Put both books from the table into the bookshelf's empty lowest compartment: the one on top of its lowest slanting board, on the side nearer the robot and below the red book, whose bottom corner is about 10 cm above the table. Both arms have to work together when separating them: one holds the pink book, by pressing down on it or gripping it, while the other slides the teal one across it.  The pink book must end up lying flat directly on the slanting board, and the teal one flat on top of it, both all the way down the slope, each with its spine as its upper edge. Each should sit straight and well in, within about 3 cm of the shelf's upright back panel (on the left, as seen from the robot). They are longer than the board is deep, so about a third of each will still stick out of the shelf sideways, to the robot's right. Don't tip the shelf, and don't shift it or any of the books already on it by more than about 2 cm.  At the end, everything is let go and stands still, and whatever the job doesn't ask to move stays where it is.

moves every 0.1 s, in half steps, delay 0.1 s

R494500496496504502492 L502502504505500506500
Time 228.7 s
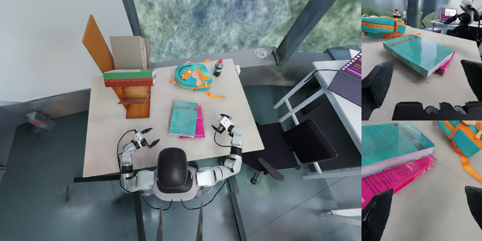C566 R549734356440545566564478573085e563718282 L459728331582505556557490418085e424732260

R488502490494508501492 L504502507511500512500
R476500483488514504479 L506506512519498524494
R468496481485520505482 L509508518524498530494
R464496478483522506474 L510508520529498535492
R466498477481524507482 L512506519530498536495
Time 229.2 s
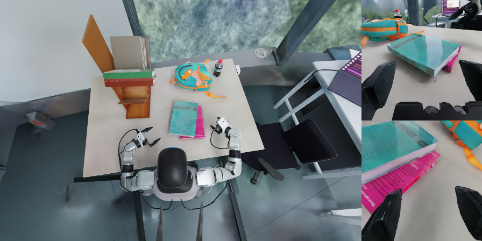C566 R545736353446549568571485568058e564719279 L460728333581509557557507418079e424733262

R465500475481524507474 L510508520530498536494
R464504473479524508482 L512506519530498536500
R456514466479524508475 L510506520532498537493
R451524462480522506483 L510506520531498538495
R448538459486514503489 L510504520529498535494
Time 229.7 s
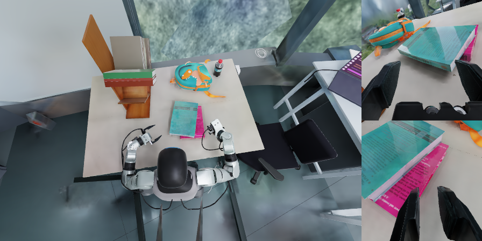C566 R535737347456557569584499554014e561724276 L462730338576518562551543425067e424733265

R451550462493508499500 L509506518525498532500
R461546468 L508504512522500525500
R478526482 L509506513524502526500
R493508495 L509508518528502528500
R497504499 L509514522532504531493
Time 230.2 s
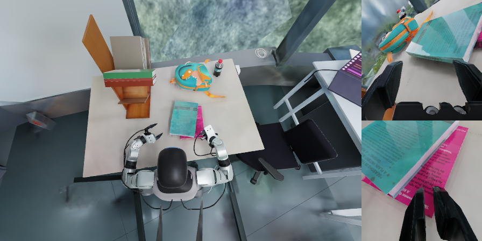C566 R528744341458559569586501551010e557730273 L464731341573521565541563434064e424733267

R497504499 L512518523533508530493
R497504499 L514524522534514527500
R499504498 L514526520536518527500
R499504498 L514532518534520523500
L515534517533524521500
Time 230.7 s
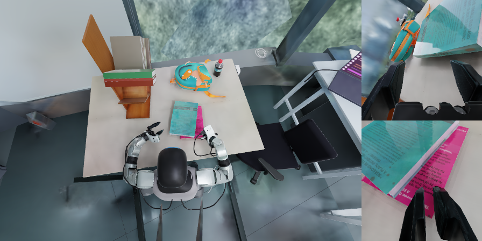C566 R528744341458559569586501551010e557730273 L466736346574520565519585452057e425733273

Re508492498 L515536517531526520500
Re510490497 L514536515531526520500
R496500497 L513538507530528519500
L513540498527530518500
L510540484522532513500
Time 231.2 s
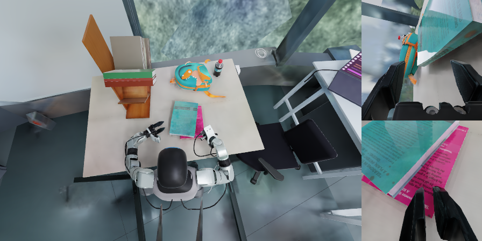C566 R528745341459559569586500551010e558729273 L469742350582516554498597474057e427730285

L505538475517532512500
L502532474512526510500
L498526479507520510500
L500518482507516505500
L498514487507514505500
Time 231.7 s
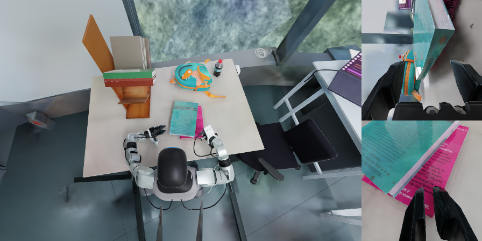C566 R528745341459559569586501551010e558729273 L471748346591516539488598487057e428725293

L499512489507514505500
L497510490507512505500
L497510490507512505500
L498506496504506503500
hold
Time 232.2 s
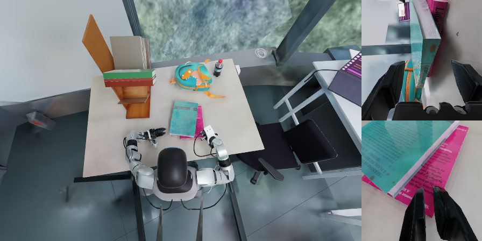C566 R528745341459559569586500551010e558729273 L471751342594517530484599493057e429722295

L498496505
L500494504
L500494504
L500494504
L500494504
L500496504
L501496502
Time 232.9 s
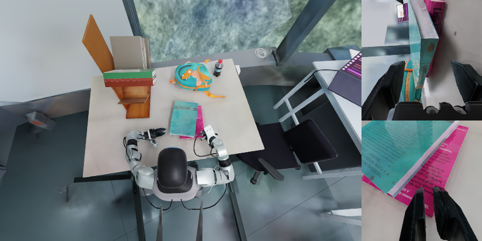C566 R528745341459559569586500551010e558729273 L470751343594518529483598493057e429722296

hold
hold
hold
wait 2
R498510501 L507502501
R498522501 L515504503
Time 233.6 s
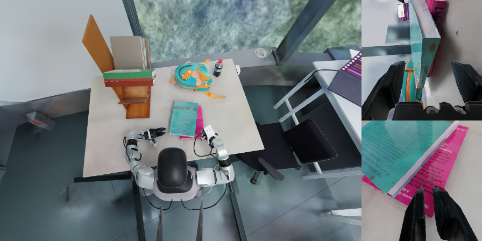C566 R528745341459559569586500551010e558729272 L471751343594517530484598494057e429722296

R497540499 L531504509502502499500
R497546499 L539504510
R496534500 L530502510
R495522503 L525502510
R496518500 L527502509
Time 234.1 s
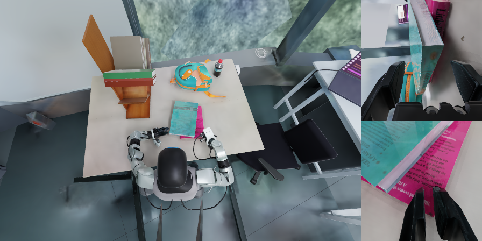C566 R529752341459560569586501551010e557730269 L476752344594517529484598494057e432723297

R497518499 L529500508
R496514497 L522498507502502499500
R497512499 L519498506504502494487e514494513
R496512497 L516504505503502492487
R496512497 L517510503501500493493
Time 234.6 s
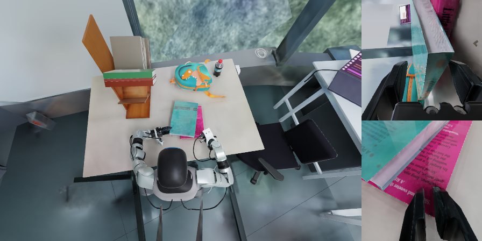C566 R529755340459560569586500551010e557731268 L481751346595514529486599495048e434724299

R496512497 L518506504501500493500
R498512496 L513506503503502496500
R498510496 L507508501502502499460
R497510495 L504508498501502502460
R499510494 L504506498501502502471
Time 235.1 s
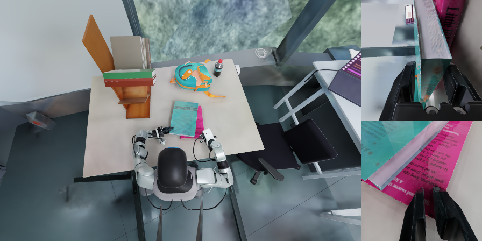C566 R529756341459558570586500551010e556731267 L484751347595508529493600497027e437723301

R499510494 L503508496500502504474
R499510494 L503508496499502503475
R499510494 L503506496499502503476
R497508495 L501506497497502504476
R498508496 L501504497
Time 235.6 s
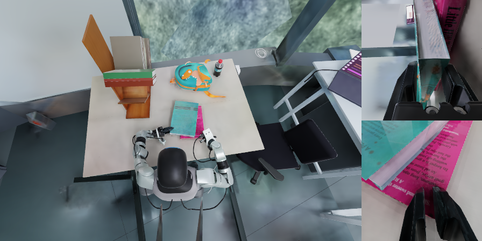C566 R528756341459558570586499551010e556731267 L484752347595508529492600498025e438723301

R498506496 L501504497
R498504496 L499504498
R498504496
R499504498
R499504498 L501504497
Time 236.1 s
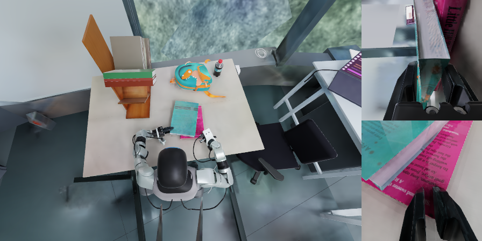C566 R528756341459558570586499551010e556731267 L484751347595508529492600498025e438723301

R499504498
R499504498
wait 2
R499502498
hold
R499502498
L488502495500498500490
R499502498 L477502489499496498490
R499502498 L455500482500492500490
R499502498 L440500479502488499490
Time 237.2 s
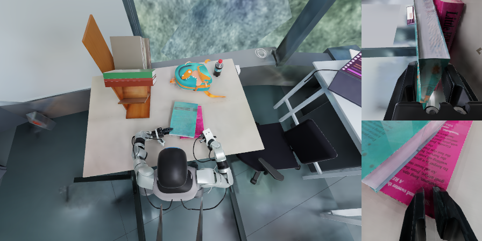C566 R528756341459558570586499551010e556731267 L482752345595507529493600497025e435724298

R499504498 L430496473504484498490
R499504498 L430494468504482500490
L452494480503486501490
L455492478503484501490
R501502497 L448492468503480501490
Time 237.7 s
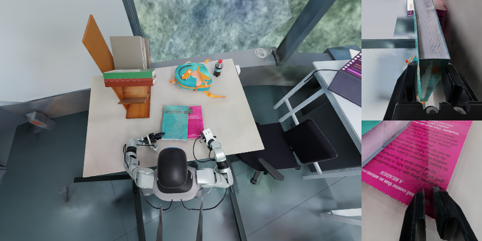C566 R528756341459558570586499551010e556731267 L470752337592507538495600496025e425727285

R501502497 L450490472505480502490
R499504498 L454488472505480502490
R498504496 L454488472504480500490
R501504497 L451486474506480499490
R501502497 L466488490507486501490
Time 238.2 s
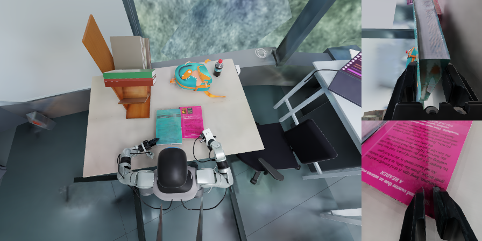C566 R528756341459558570586499551010e556731267 L460752328587507549495600494025e419727271

L471484492508486498490
R499502498 L474482489509484495490
R501504497 L473480487508486494490e487482466
R501504497 L479480490508488494490e489482474
R501502497 L481480494508488494490
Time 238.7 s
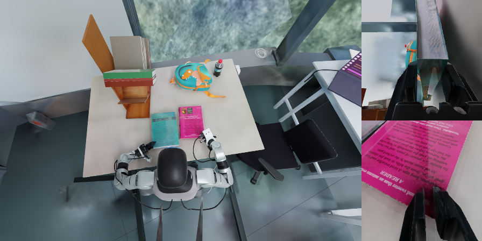C566 R528756341459558570586499551010e556731267 L455753323583509555493600494025e417725263

R501502497 L484478495510490493490
R498504496 L484478495510490493490
R501504497 L482478496510490493490
R501504497 L483478497508490494490
L487478502508492494490
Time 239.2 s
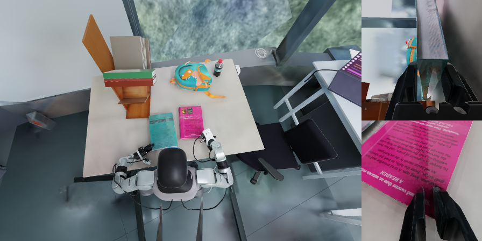C566 R528756341459558570586499551010e556731267 L453752320581507559495600494025e416723259

L490478507509494495490
L492478511509496495490
L492478511509496495490
L490478512511494495490
L490478512510494493490
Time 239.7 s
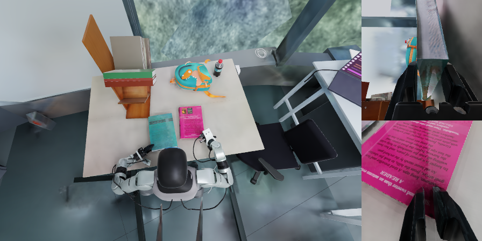C566 R528756341459558570586499551010e556731267 L453752319580508559495600493024e416723258

L492480511510496493490
L495488507505498497490
L496494502
hold
hold
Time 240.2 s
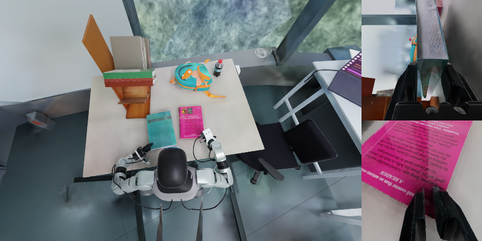C566 R528756341459558570586499551010e556731267 L452750320579504561497600498024e416723258

hold
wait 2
R496490500
R492476502
R465468511
R442462523
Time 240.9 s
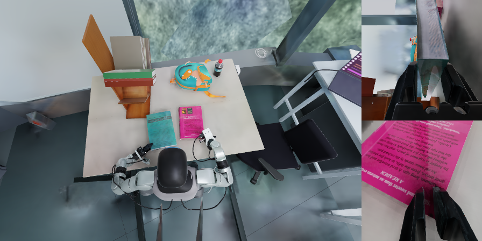C566 R527756340460561568586500550010e555732269 L452750320579504561497600498024e416723258

R445464524505500502500
R446474525506502499500
R436482528506504499500
R430480531509502500500
R433484532508502498500
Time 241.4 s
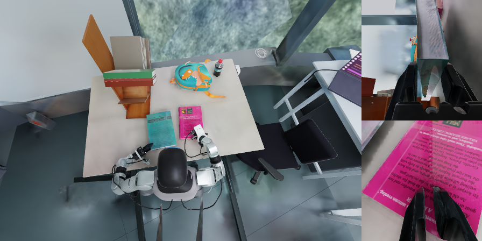C566 R513753344459562567587503550010e547736279 L452750320579504561497600498024e416723258

R432486534508504498500
R434486534509504500500
R450504530508504498500
R463518528509502500500
R476524523512502501500
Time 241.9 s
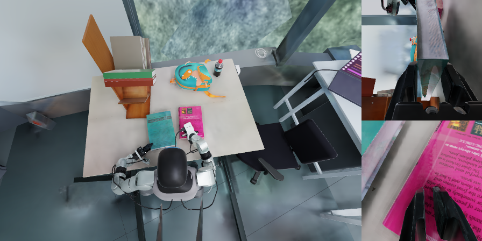C566 R500755348461563567587502548010e536738285 L452750320579504561497600498024e416723258

R487534514509500500500
R496528505
R500520500
R512520489494500496500
R519520484494500496500
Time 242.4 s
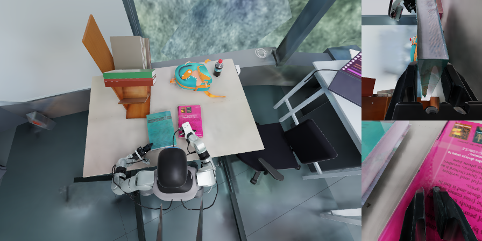C566 R497756352460555573588500548010e536739283 L452750320579504561497600498024e416723258

R535518476494502496500
R548518471493504495500
R567518464493504495500
R579518457492506493500
R572518461492506493500
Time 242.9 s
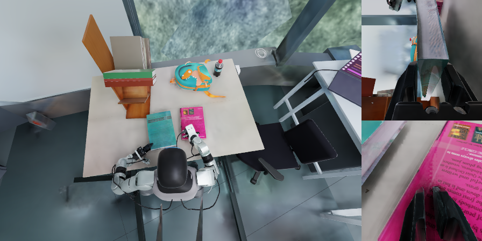C566 R503756348458554573587501549010e541739278 L452750320579504561497600498024e416723258

R574518460493506495500
R579518457493506495500
R574516460493506495500
R574518460492508493500
R579518457491508496500
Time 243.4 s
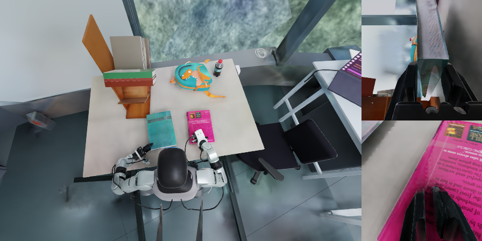C566 R517756340459554574588501548010e550736267 L452750320579504561497600498024e416723258

R575516462493508495500
R578516460493508495500
R584518457493508495500
R578518463493508495500
R579518462491508496500
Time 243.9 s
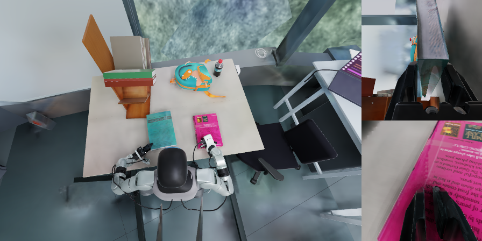C566 R530756333460553575589501546010e555730256 L452750320579504561497600498024e416723258

R586518456490510494500
R583518460490510494500
R583518460491510496500
R587518456491510496500
R584518457492512493500
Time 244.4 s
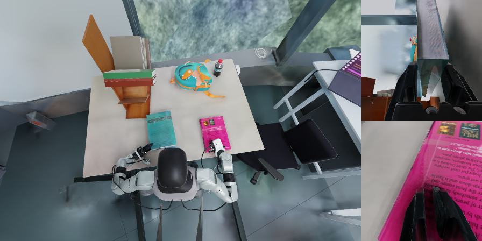C566 R545756325461553575589501545010e558724247 L452750320579504561497600498024e416723258

R586518456492512493500
R585518455490512494500
R583518456490510494500
R561518466490510494500
R553518468491510496500
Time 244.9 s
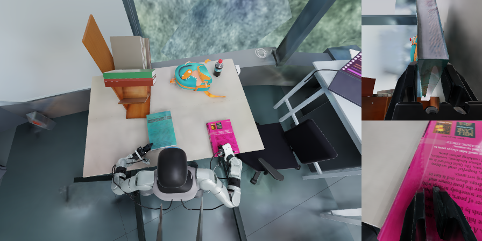C566 R556756320463553576590500544010e558721243 L452750320579504561497600498024e416723258

R552520469491510496500
R552518469491510496500
R547518469488510495500
R544518471488510495500
R538518474489510497500
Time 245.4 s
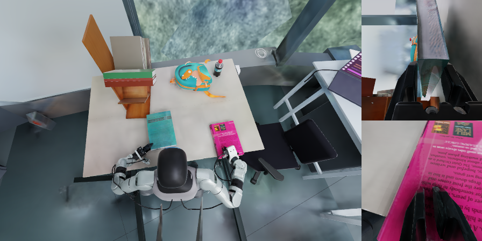C566 R563756317464553576590499543010e558720243 L452750320579504561497600498024e416723258

R536518475489510497500
R536518475489510497500
R538518474491510496500
R532518475491510496500
R527518477489510497500
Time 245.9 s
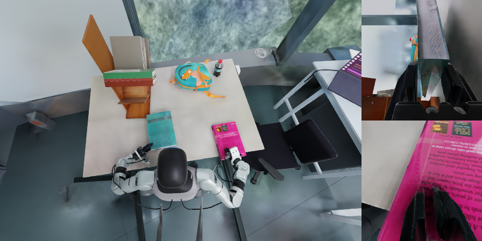C566 R566756315464553577590500543010e559720243 L452750320579504561497600498024e416723258

R521518480489508497500
R521518480489508497500
R520518481489508497500
R520518481489508497500
R520518481489508497500
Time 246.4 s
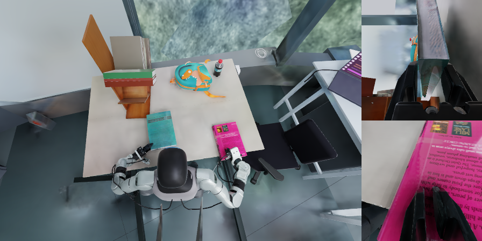C566 R567756315464553577590499543010e559719243 L452750320579504561497600498024e416723258

R520518483489508497500
R520518481489508497500
R520518481489508497500
R520518481489508497500
R520518483489508497500
R520518483489508497500
R520518481489510497500
R519518484491510496500
R518518482491510496500
R519518484489508497500
R519518484489508497500
R518518482489508497500
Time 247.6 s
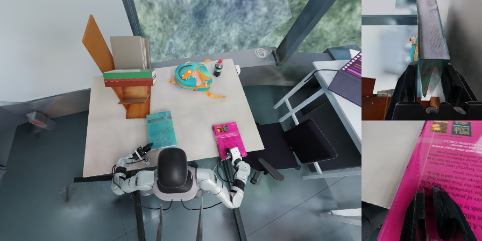C566 R567756315465554577591499542010e559719243 L452750320579504561497600498024e416723258

R518518482489508497500
R519518484489508497500
R532518484490514498500
R545518484490518498500
R571518486489526497500
R589518486491532496500
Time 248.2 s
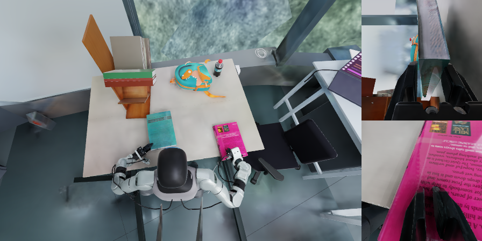C566 R570756315467553578592500539010e560719244 L452750320579504561497600498024e416723258

R598518486491536496500
R599520483489538497500
R599520483487538497500
R598520481488538499500
R571504477490528494500
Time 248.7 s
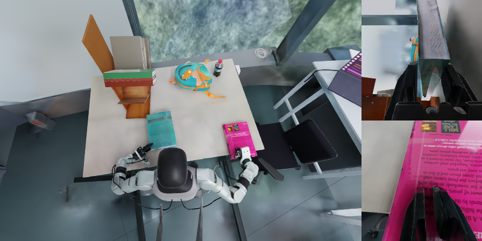C566 R586756317481554582597500522010e562719248 L452750320579504561497600498025e416723258

R544488476492520488500
R520460477494512476500
R508434485499506467500
R495432491508502458514
R487432502516498452514
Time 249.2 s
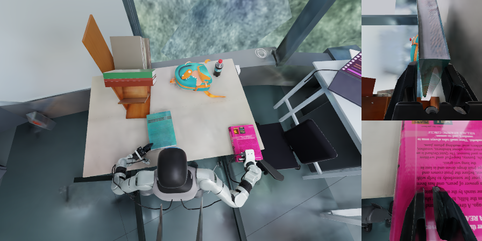C566 R592754309499563578599490510013e561716243 L452750320579504561497600498025e416723258

R484444499516496447519
R485448497515496445513
R484450495517494444518
R481452494515494445513
R480458492512494444515
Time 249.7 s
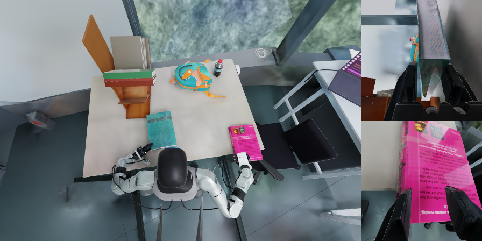C566 R589747304522555581589454507045e552714231 L452750320579504561497600498025e416723258

R480462492510494445509
R481470489510494445510
R482476487511494447506
R483484484509492448506
R480488483509492446500
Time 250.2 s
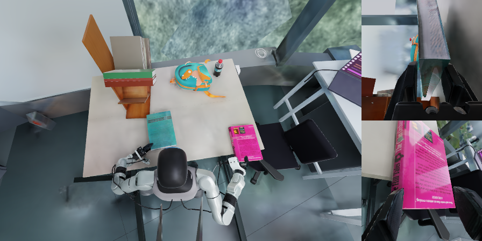C566 R586745300539542582569428504059e543714226 L452750320579504561497600498025e416723258

R481496480507492447500
R484504477505494448500
R484508477506492450500
R483512475506492450500
R482522478504494451500
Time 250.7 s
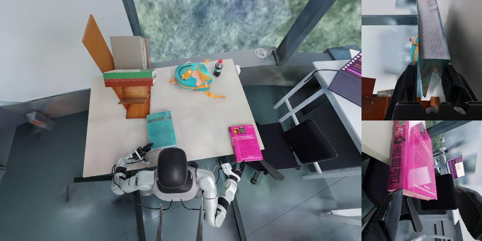C566 R584748293552523582538408502061e534717224 L452750320579504561497600498025e416723258

R481528480504494455500
R483520488502494470500
R486520494503494479500
R489518497504496482500
R492520497503496485500
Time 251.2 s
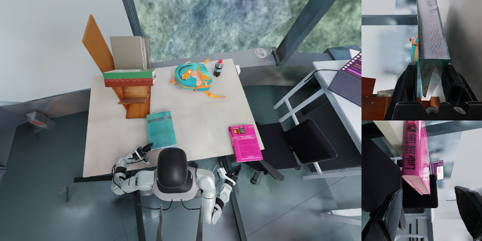C566 R582755289556507583511401501061e531722226 L452750320579504561497600498025e416723258

R494516496503496487500
R494512496502496490500
R494510496503498492500
R495508498503498492500
R495508498503498492500
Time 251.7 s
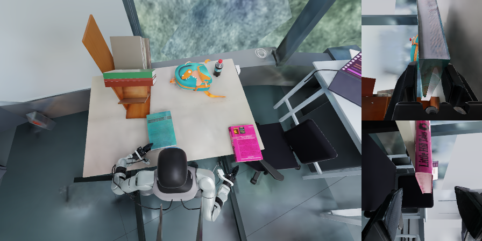C566 R582759288557503582503400501061e531725228 L452750320579504561497600498025e416723258

R495506498503496492500
R496502500503496496500
R496498502
R495492503
R496492505
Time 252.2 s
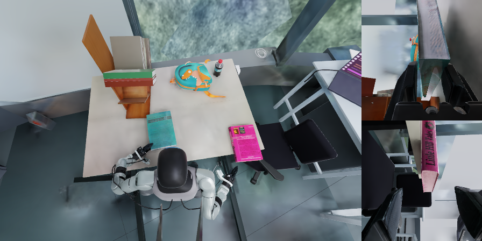C566 R581761287557502582500400502061e531726229 L452750320579504561497600498025e416723258

R496492505
R496492505
R497492504
R498494501
R502496499
hold
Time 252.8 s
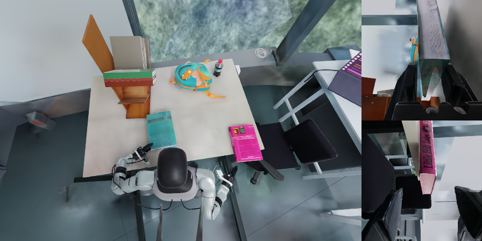C566 R581760288555500583501400500061e531726229 L452750320579504561497600498025e416723258

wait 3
R504500507
R508500516
R515500533500504500500
R520500544
R515500530
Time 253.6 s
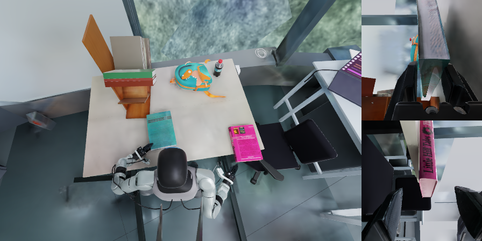C566 R582760293555500583500400500061e533727231 L452750320579504561497600498025e416723258

R515500526500504500500
R515500526
R515498530501504502500
R512500519
R510500515
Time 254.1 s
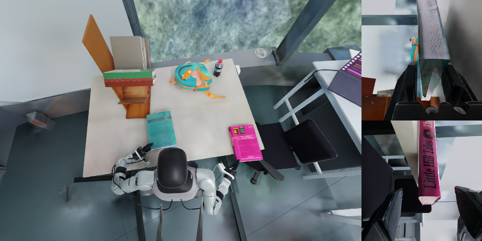C566 R585760298556501583500400501061e535730234 L452750320579504561497600498025e416723258

R508498516502504499500
R509500518
R508500516
R506502517
R509500518
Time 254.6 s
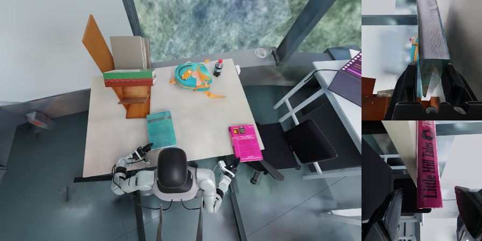C566 R587760301558500582500400500061e535731236 L452750320579504561497600498025e416723258

R506500512500502500460
R504500507501502502460
R502500504501502502460
R500500504501500502471
R500502504501500502474
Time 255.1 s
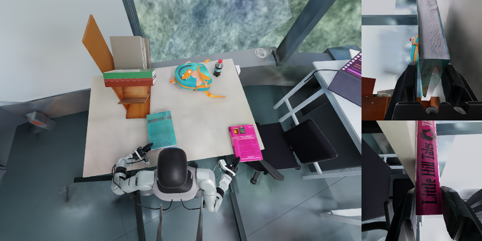C566 R588760302558500581499400501027e536732237 L452750320579504561497600498025e416723258

R500502504501500502474
R500502504501500502475
hold
hold
hold
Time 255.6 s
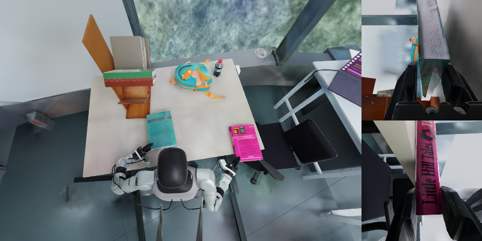C566 R588760303559500581500400500026e536731237 L452750320579504561497600498025e416723258

hold
R500484500
R500468500
R497438504
R496412506
R482404540500488500490
R468410570496476505490
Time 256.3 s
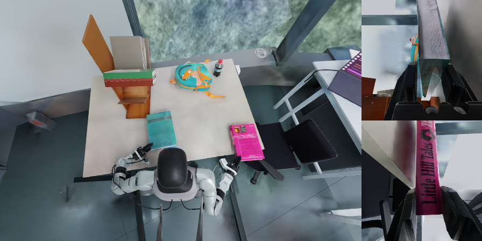C566 R587751303558505581503400504027e536729234 L452750320579504561497600498025e416723258

R460432581492470506490
R462446575492472506490
R466458566492476506490
R465458567494474505490
R466460566494474505490
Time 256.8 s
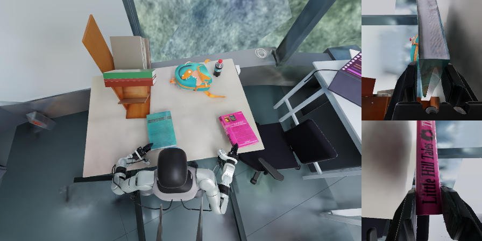C566 R578740321536517592509402515027e546727237 L452750320579504561497600498025e416723258

R468460566494476505490
R468460566493476508490
R469460567493476508490
R468460566495478507490e538502561
R470464565493478508490e534500566
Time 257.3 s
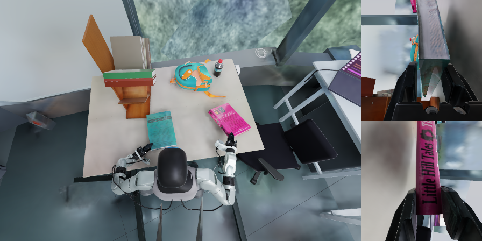C566 R571735335517527595511404525027e555726247 L452750320579504561497600498025e416723258

R470464565491478509490
R471466562492476506490
R463466559491476509490
R458464559491476509490
R458462555494476510490
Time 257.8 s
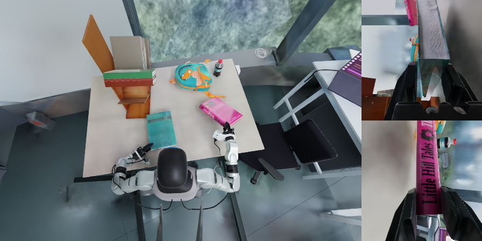C566 R561728351494537593512408537027e562724264 L452750320579504561497600498025e416723258

R455464548494476510490
R446462543492476511490
R442458541494476510490
R439458535494478510490
R437458530493478513490
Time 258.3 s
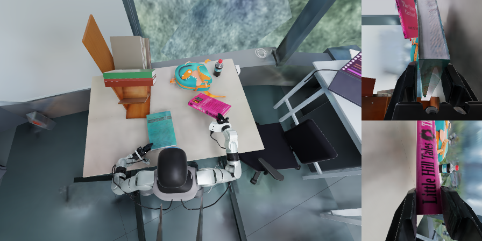C566 R548722360473544586511413548027e564719278 L452750320579504561497600498025e416723258

R431454528493478513490
R459466521497486508490
R459466521497486508490
R449460524498484510490
R430446529497478513490
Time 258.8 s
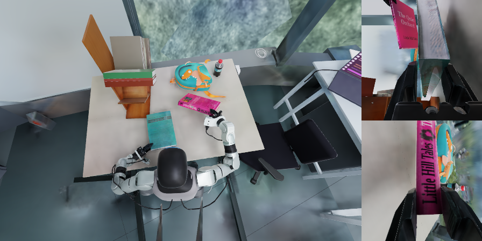C566 R537718364459547578510417555027e562716288 L452750320579504561497600498025e416723258

R454464519498486510490
R456466520497486508490
R446458523497482511490
R430444529498478514490
R454462519498486510490
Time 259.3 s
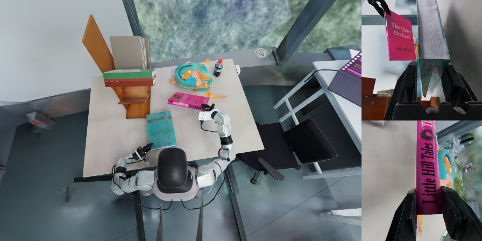C566 R521710369443548566506422562026e556711299 L452750320579504561497600498025e416723258

R454464519498486510490
R442454523499482512490
R430444526498478514490
R454458519498484510490
R463466516499488507490
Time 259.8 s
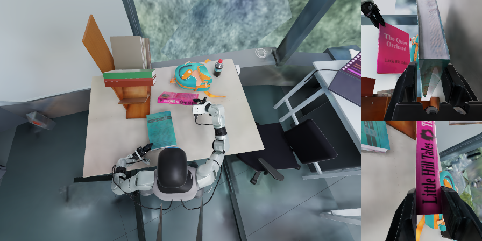C566 R511706372432548556503426568026e548706307 L452750320579504561497600498025e416723258

R463464515502488508490
R460458514505488509490
R468460512505490509490
R471464510504492507490
R473464509505492506490
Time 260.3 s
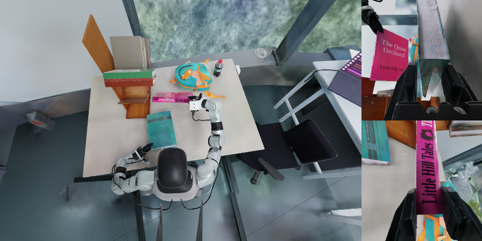C566 R504704375427548548501430571026e542702312 L452750320579504561497600498025e416723258

R477464507505494506490
R479464506507494505490
R476462506507494505490
R476462506507492505490
R480466506507494505490
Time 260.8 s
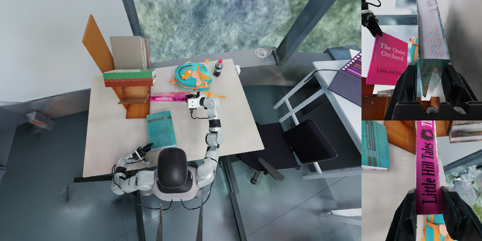C566 R501702376424547544500431573026e539698314 L452750320579504561497600498025e416723258

R488470504508496503490
R489470501508498503490
R489468501510498502490
R489466501511498503490
R489466501511498503490
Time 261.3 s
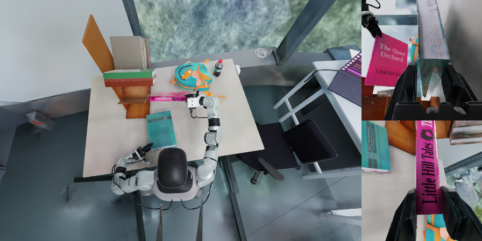C566 R500702377423547543499432573026e537696314 L452750320579504561497600498025e416723258

R491472500508498503490
R494482501505500502490
R496490500
R498496501
hold
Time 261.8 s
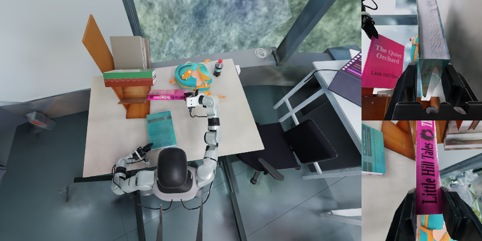C566 R498698377422545544499429570026e537695315 L452750320579504561497600498025e416723258

hold
hold
hold
R484502499
R465504498
R440506497
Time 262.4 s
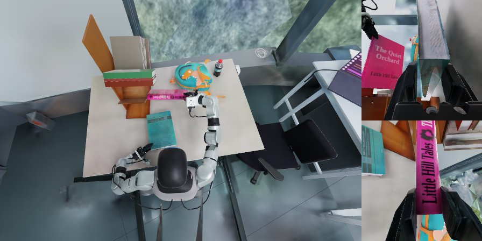C566 R497698377422544544500429571026e536696315 L452750320579504561497600498025e416723258

R427508497
R443508498
R443508498
R435506500
R441506499
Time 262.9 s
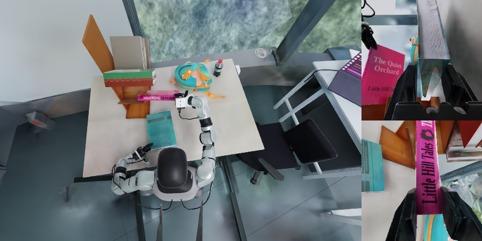C566 R480700376422544543500430571026e529698316 L452750320579504561497600498025e416723258

R442502500
R437504500502502499490
R444506500
R445506501
R443506502
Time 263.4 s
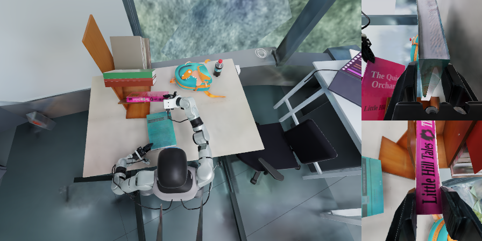C566 R467701375421543544500429571026e520697316 L452750320579504561497600498025e416723258

R442508500
R457510504
R468514503
R471514501504502498490
R475510499
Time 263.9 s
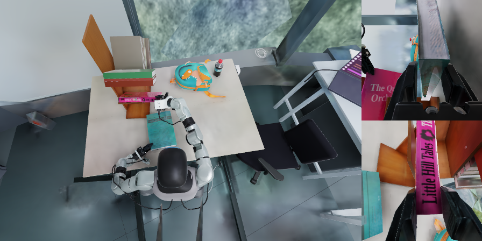C566 R456703375422544544501430571026e513694315 L452750320579504561497600498025e416723258

R479504499
R487506500
R491510500
R493514499505500497490
R492516497
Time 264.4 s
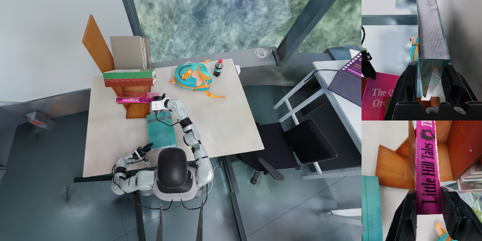C566 R453705375422543545502429571026e510694314 L452750320579504561497600498025e416723258

R494512496
R495504498504500498527
R497502499504500498527
R499504498503500496520
R499506498
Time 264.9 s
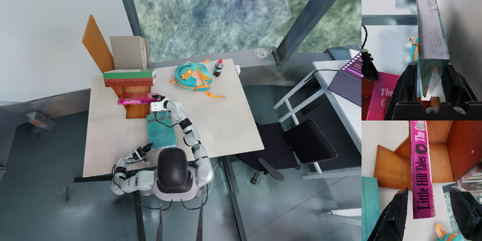C566 R452705374421541546503428569051e510695314 L452750320579504561497600498025e416723258

R502508499
R502508499
R499506498
R500502500
hold
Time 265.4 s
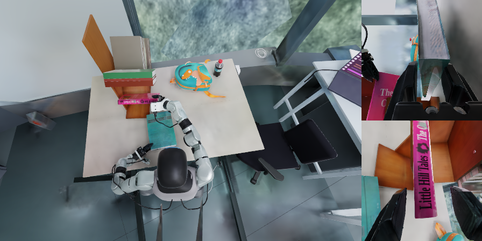C566 R452706374422542546502428569051e510696314 L452750320579504561497600498025e416723258

hold
hold
hold
R513492491
R528484484
R546470472
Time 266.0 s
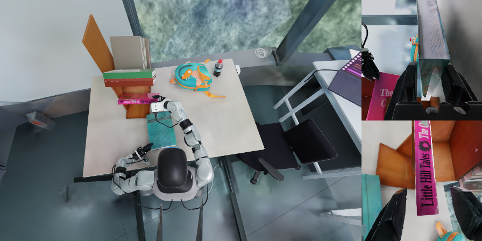C566 R453706373422543546501428570051e512697315 L452750320579504561497600498025e416723258

R557462466
R547466469
R553474475503502501500
R567482482504504500500
R579486487504508500500
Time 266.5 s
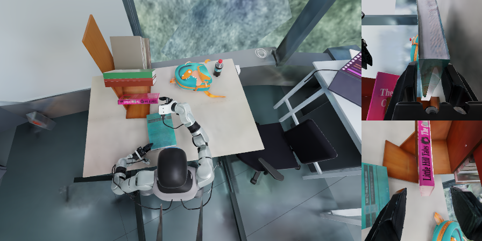C566 R465702368423544546500427569051e523704315 L452750320579504561497600498025e416723258

R579486487506508499500
R580488490505508497500
R584490493507508496500
R556492496504506500500
R557494493504506500500 L510490506497502499490
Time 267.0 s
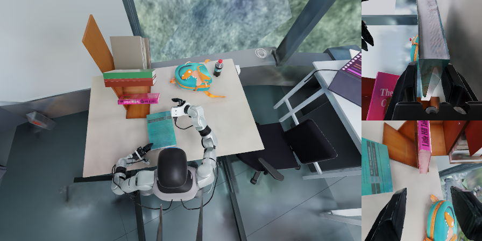C566 R483700366427544553501425566051e535708313 L452750320579504561497600498025e416722258

R566494493504506500500 L519478511494504501490
R584494493506508499500 L527466513493506499490
R555492494504504500500 L519472511
R557492493506506499500 L530462514494506496490
R568496492506508499500 L540450522488508499490
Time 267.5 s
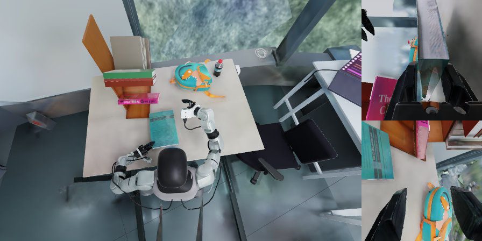C566 R496700364431544557502422563051e544710309 L456746322581508558496600493025e415721259

R586498492505510497500 L552432527487510497490
R558494495504506500500e541494475 L539450519489506497490
R559494492506506499500e541494470 L539454516488508495490
R566502489506506499500 L544450520486508498490
R580504486508508498500 L553436525485510497490
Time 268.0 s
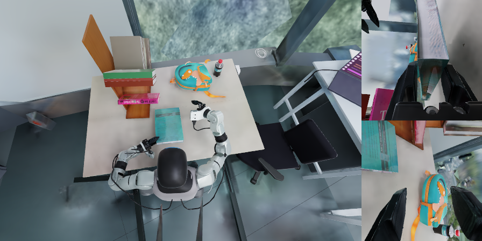C566 R512701362436545563502420560051e553711302 L465734328584514552493599484024e413718265

R558494491507506501500 L539456514487508497490
R559496488508508498500 L539458514486506498490
R568504483507510496500 L541454519485504501490
R584508480509512495500 L551438526484504499490
R558498486510508497500 L536458518486504498490
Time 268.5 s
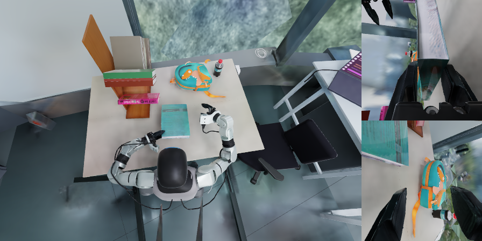C566 R527704359442544568503417556051e560713294 L475723333587519546492597476024e412714274

R560498485510510497500 L532462519485496501490
R570508482510512497500e525504452 L536456527484490504490
R584512475511514495500e526506442 L546440533484486504490
R559502483510510497500 L532460524486490503490
R558500482512510496500 L529466526485486505490
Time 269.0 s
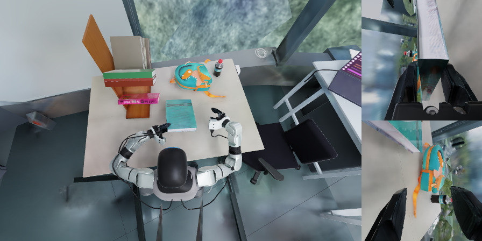C566 R540707355448542574503414551051e564715284 L483712338584525549492593465024e415711284

R570506478511512495500 L532458533486480507490
R583514473511514495500 L540442538487476509490
R561504483509512495500 L523466528486482507490
R562508482511512495500 L519470533486480507490
R571512477510512493500 L525460536487478509490
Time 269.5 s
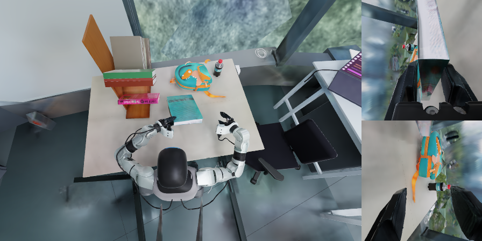C566 R551709351454540579503411546051e566717278 L490704344576534555491589456024e421706296

R584520471510514493500 L536440544487474509490
R562510480509512495500 L516466537488478506490
R561510478509512495500 L514468540486476507490
R570514475508512494500 L522454543487474509490
R579520471507514492500 L533436546491474509490
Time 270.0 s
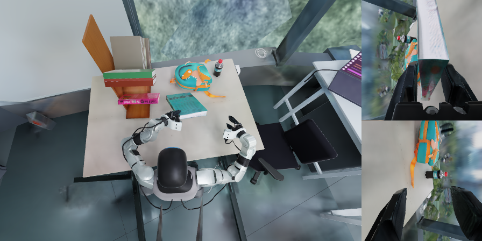C566 R564713347462536585502408540051e566718273 L498695349567545559491583446024e431696307

R562514477506512495500 L515458542492476506490
R552510478506510495500 L504466538496478506490
R548508480506508495500 L503464532501480506490
R546510481504508495500 L504460529504482507490
R540508482502508495500 L501464524503484505490
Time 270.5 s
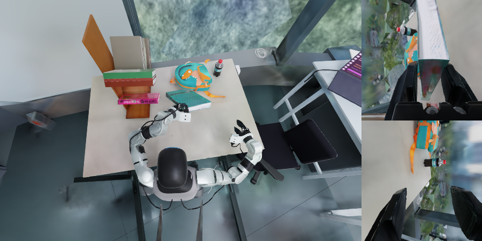C566 R575717343468533589502407535051e566718271 L503687355556554564494579439024e443684311

R535504485502508495500 L500468522505486504490
R529502487503506496500 L500470518506490504490
R527502486503506496500 L499470516506492504490
R525502487503504496500 L501470515506492504490
R525500487503504496500 L503470514506492504490
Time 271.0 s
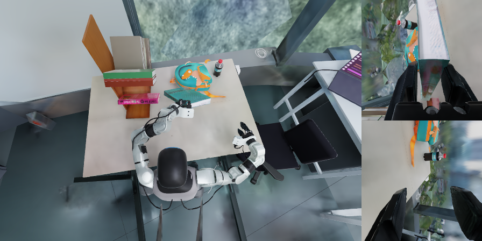C566 R580718341472532591501406533051e567717271 L504684358549557566495578437024e448679311

R525502487 L502470513506492504490
R518498491 L499474512507494501490
R512496494 L497476508507496501490
R509496495 L498478505509496500490
R508494494 L498480505507496501490
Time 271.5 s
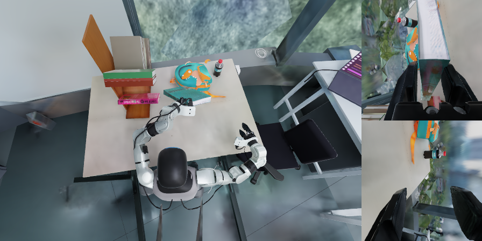C566 R583720340473531591501406533051e567716271 L504683359547558567495577436025e450677311

R508494494 L498480505509496500490
R508494494 L500478504509498500490
R505494497 L499484503507498501490
R504496498 L499488503
R504498498 L500494500
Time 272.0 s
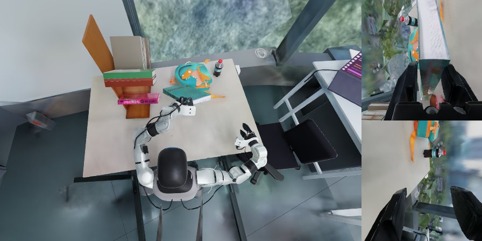C566 R583719339474531591500405533051e567716271 L504681360546556569496579439025e451677310

hold
hold
hold
hold
L488502504500494504490
L475506508498488510490
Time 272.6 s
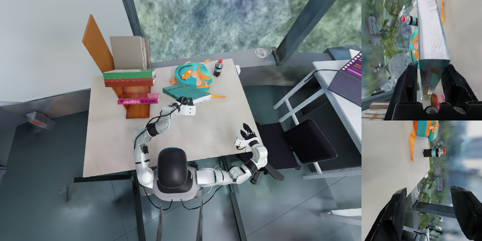C566 R584719339474531591500405533051e568715271 L504680360545556570496579439025e451676310

L455512516497478517490
L436516524497470521490
L426518526498464526490
L424518527498464528490
L424518527498464528490
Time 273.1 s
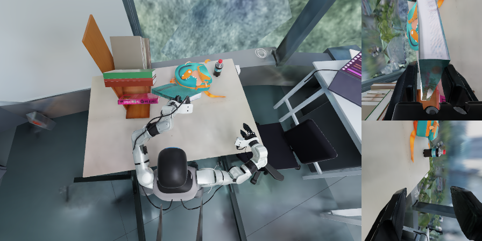C566 R584719339474531591500405533051e568715271 L494682363524561575495578438025e450673309

L421518527498462526490
L421518527498462526490
L421518525498462526490
L421520525497464529490
L417518527497464529490
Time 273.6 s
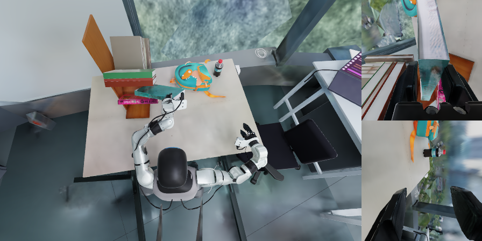C566 R584719339474531591500405533051e568715271 L477686368488564576495576435025e452671308

L416522529496464527490
L414524530495464525490
L433518523496474518490
L435522522495476516490e512508505
L438524523494478514490e514512506
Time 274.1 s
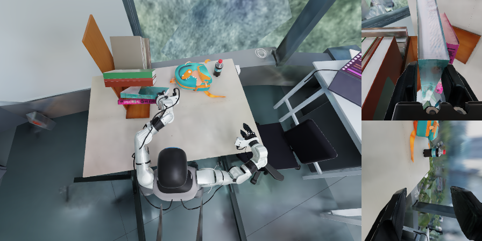C566 R584719339474531591500405533051e568715271 L464690373464563569497573432025e455673309

L441528521493480513490
L452526520495486507490
L463526516497490504490
L473522514499494503490
L479518511499496503490
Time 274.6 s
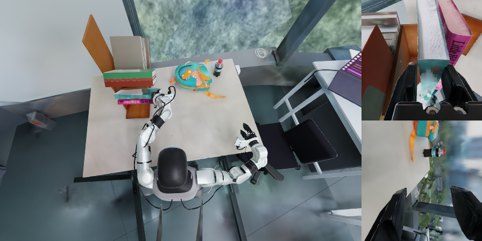C566 R584719339474531591500405533051e568715271 L455696377454563563499570429025e457676311

L483516511
L485514510
L484514508498496501490
L488510506
L489504505499498498514
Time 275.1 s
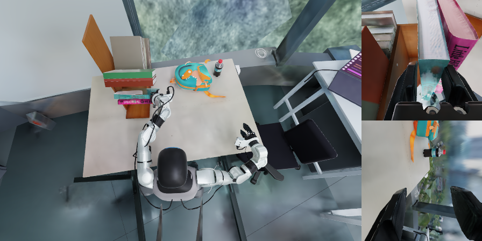C566 R584719339474531591500405533051e568715271 L453700380453563562498569428025e458679311

L492496506500498500507
L492494506500498500511
L490494507500496500506
L490496503
L491498500
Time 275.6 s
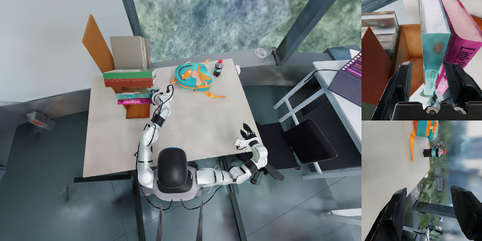C566 R584719339474531591500405533051e568715271 L453699381453563562498569428039e460680312

L491502500
L493502499
L491500500
L493502499
L493502499
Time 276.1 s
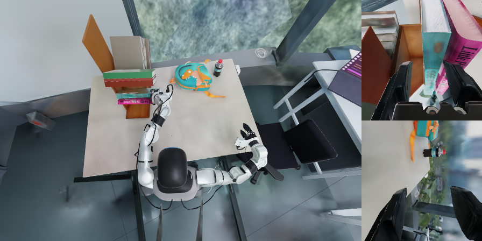C566 R584719339474531591500405533051e568715271 L453699381453563562499569428039e461680312

L496502500
hold
hold
hold
L505494493
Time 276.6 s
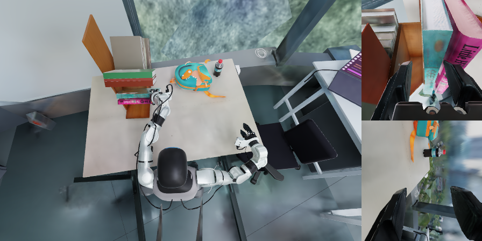C566 R584719339474531591500405533051e568715271 L452699381453563561499569428039e460679311

L509488487
L520478477
L527468469
L528472454500500500508
L526480449498500501508
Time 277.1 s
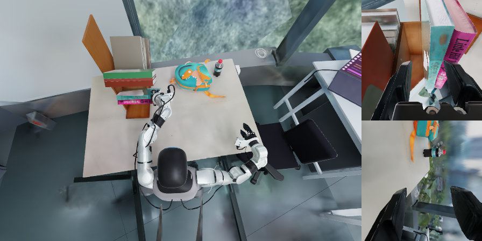C566 R584719339474531591500405533051e568715271 L455694377453563562499570428041e459676310

L523490452498500501505
L520496460498502501506
L515498468500500500505
L512498471e501474484
L511496477e505474484
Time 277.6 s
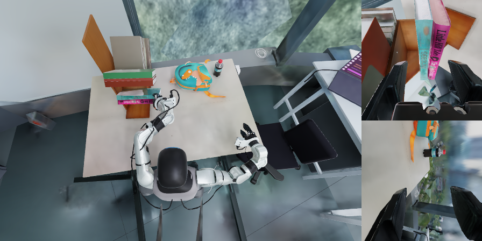C566 R584719339474531591500405533051e568715271 L459691367452562562498570429051e455669307

L507504478
L504508482
L507504483
L507502483
L506502486
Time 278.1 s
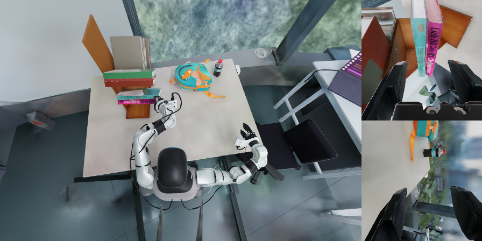C566 R584719339474531591500405533051e568715271 L460691363452562561499570428051e456665305

L504502491e504488491
L504502495e505490493
L503504496
L502506499
L504502498
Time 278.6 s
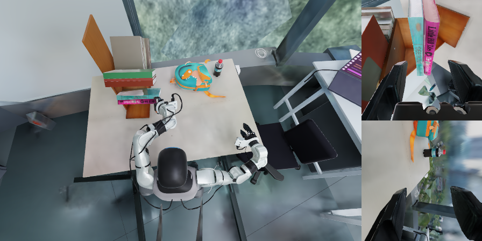C566 R584719339474531591500405533051e568715271 L460691362452563561499569428051e456664303

hold
hold
hold
hold
hold
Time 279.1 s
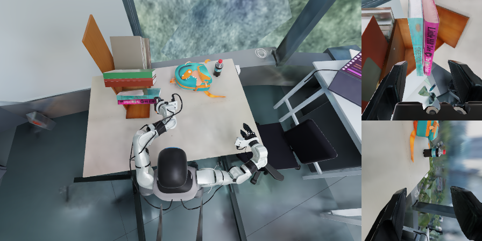C566 R584719339474531591500405533051e568715271 L461691362452563561499569428051e456664303

hold
hold
hold
hold
hold
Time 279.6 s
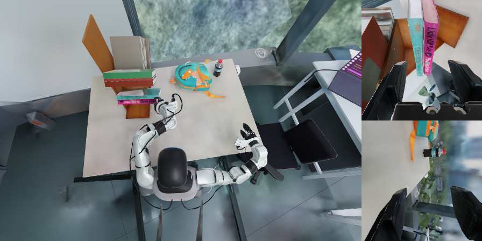C566 R584719339474531591500405533051e568715271 L461691362452563561500569428051e456664303

hold
hold
hold
hold
hold
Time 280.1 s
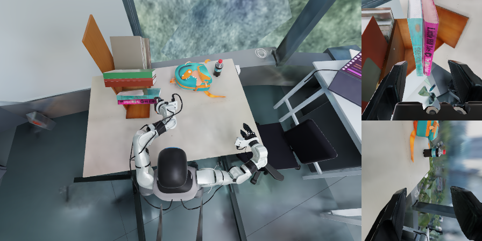C566 R584719339474531591500405533051e568715271 L461691362452563561500569428051e456664303

done
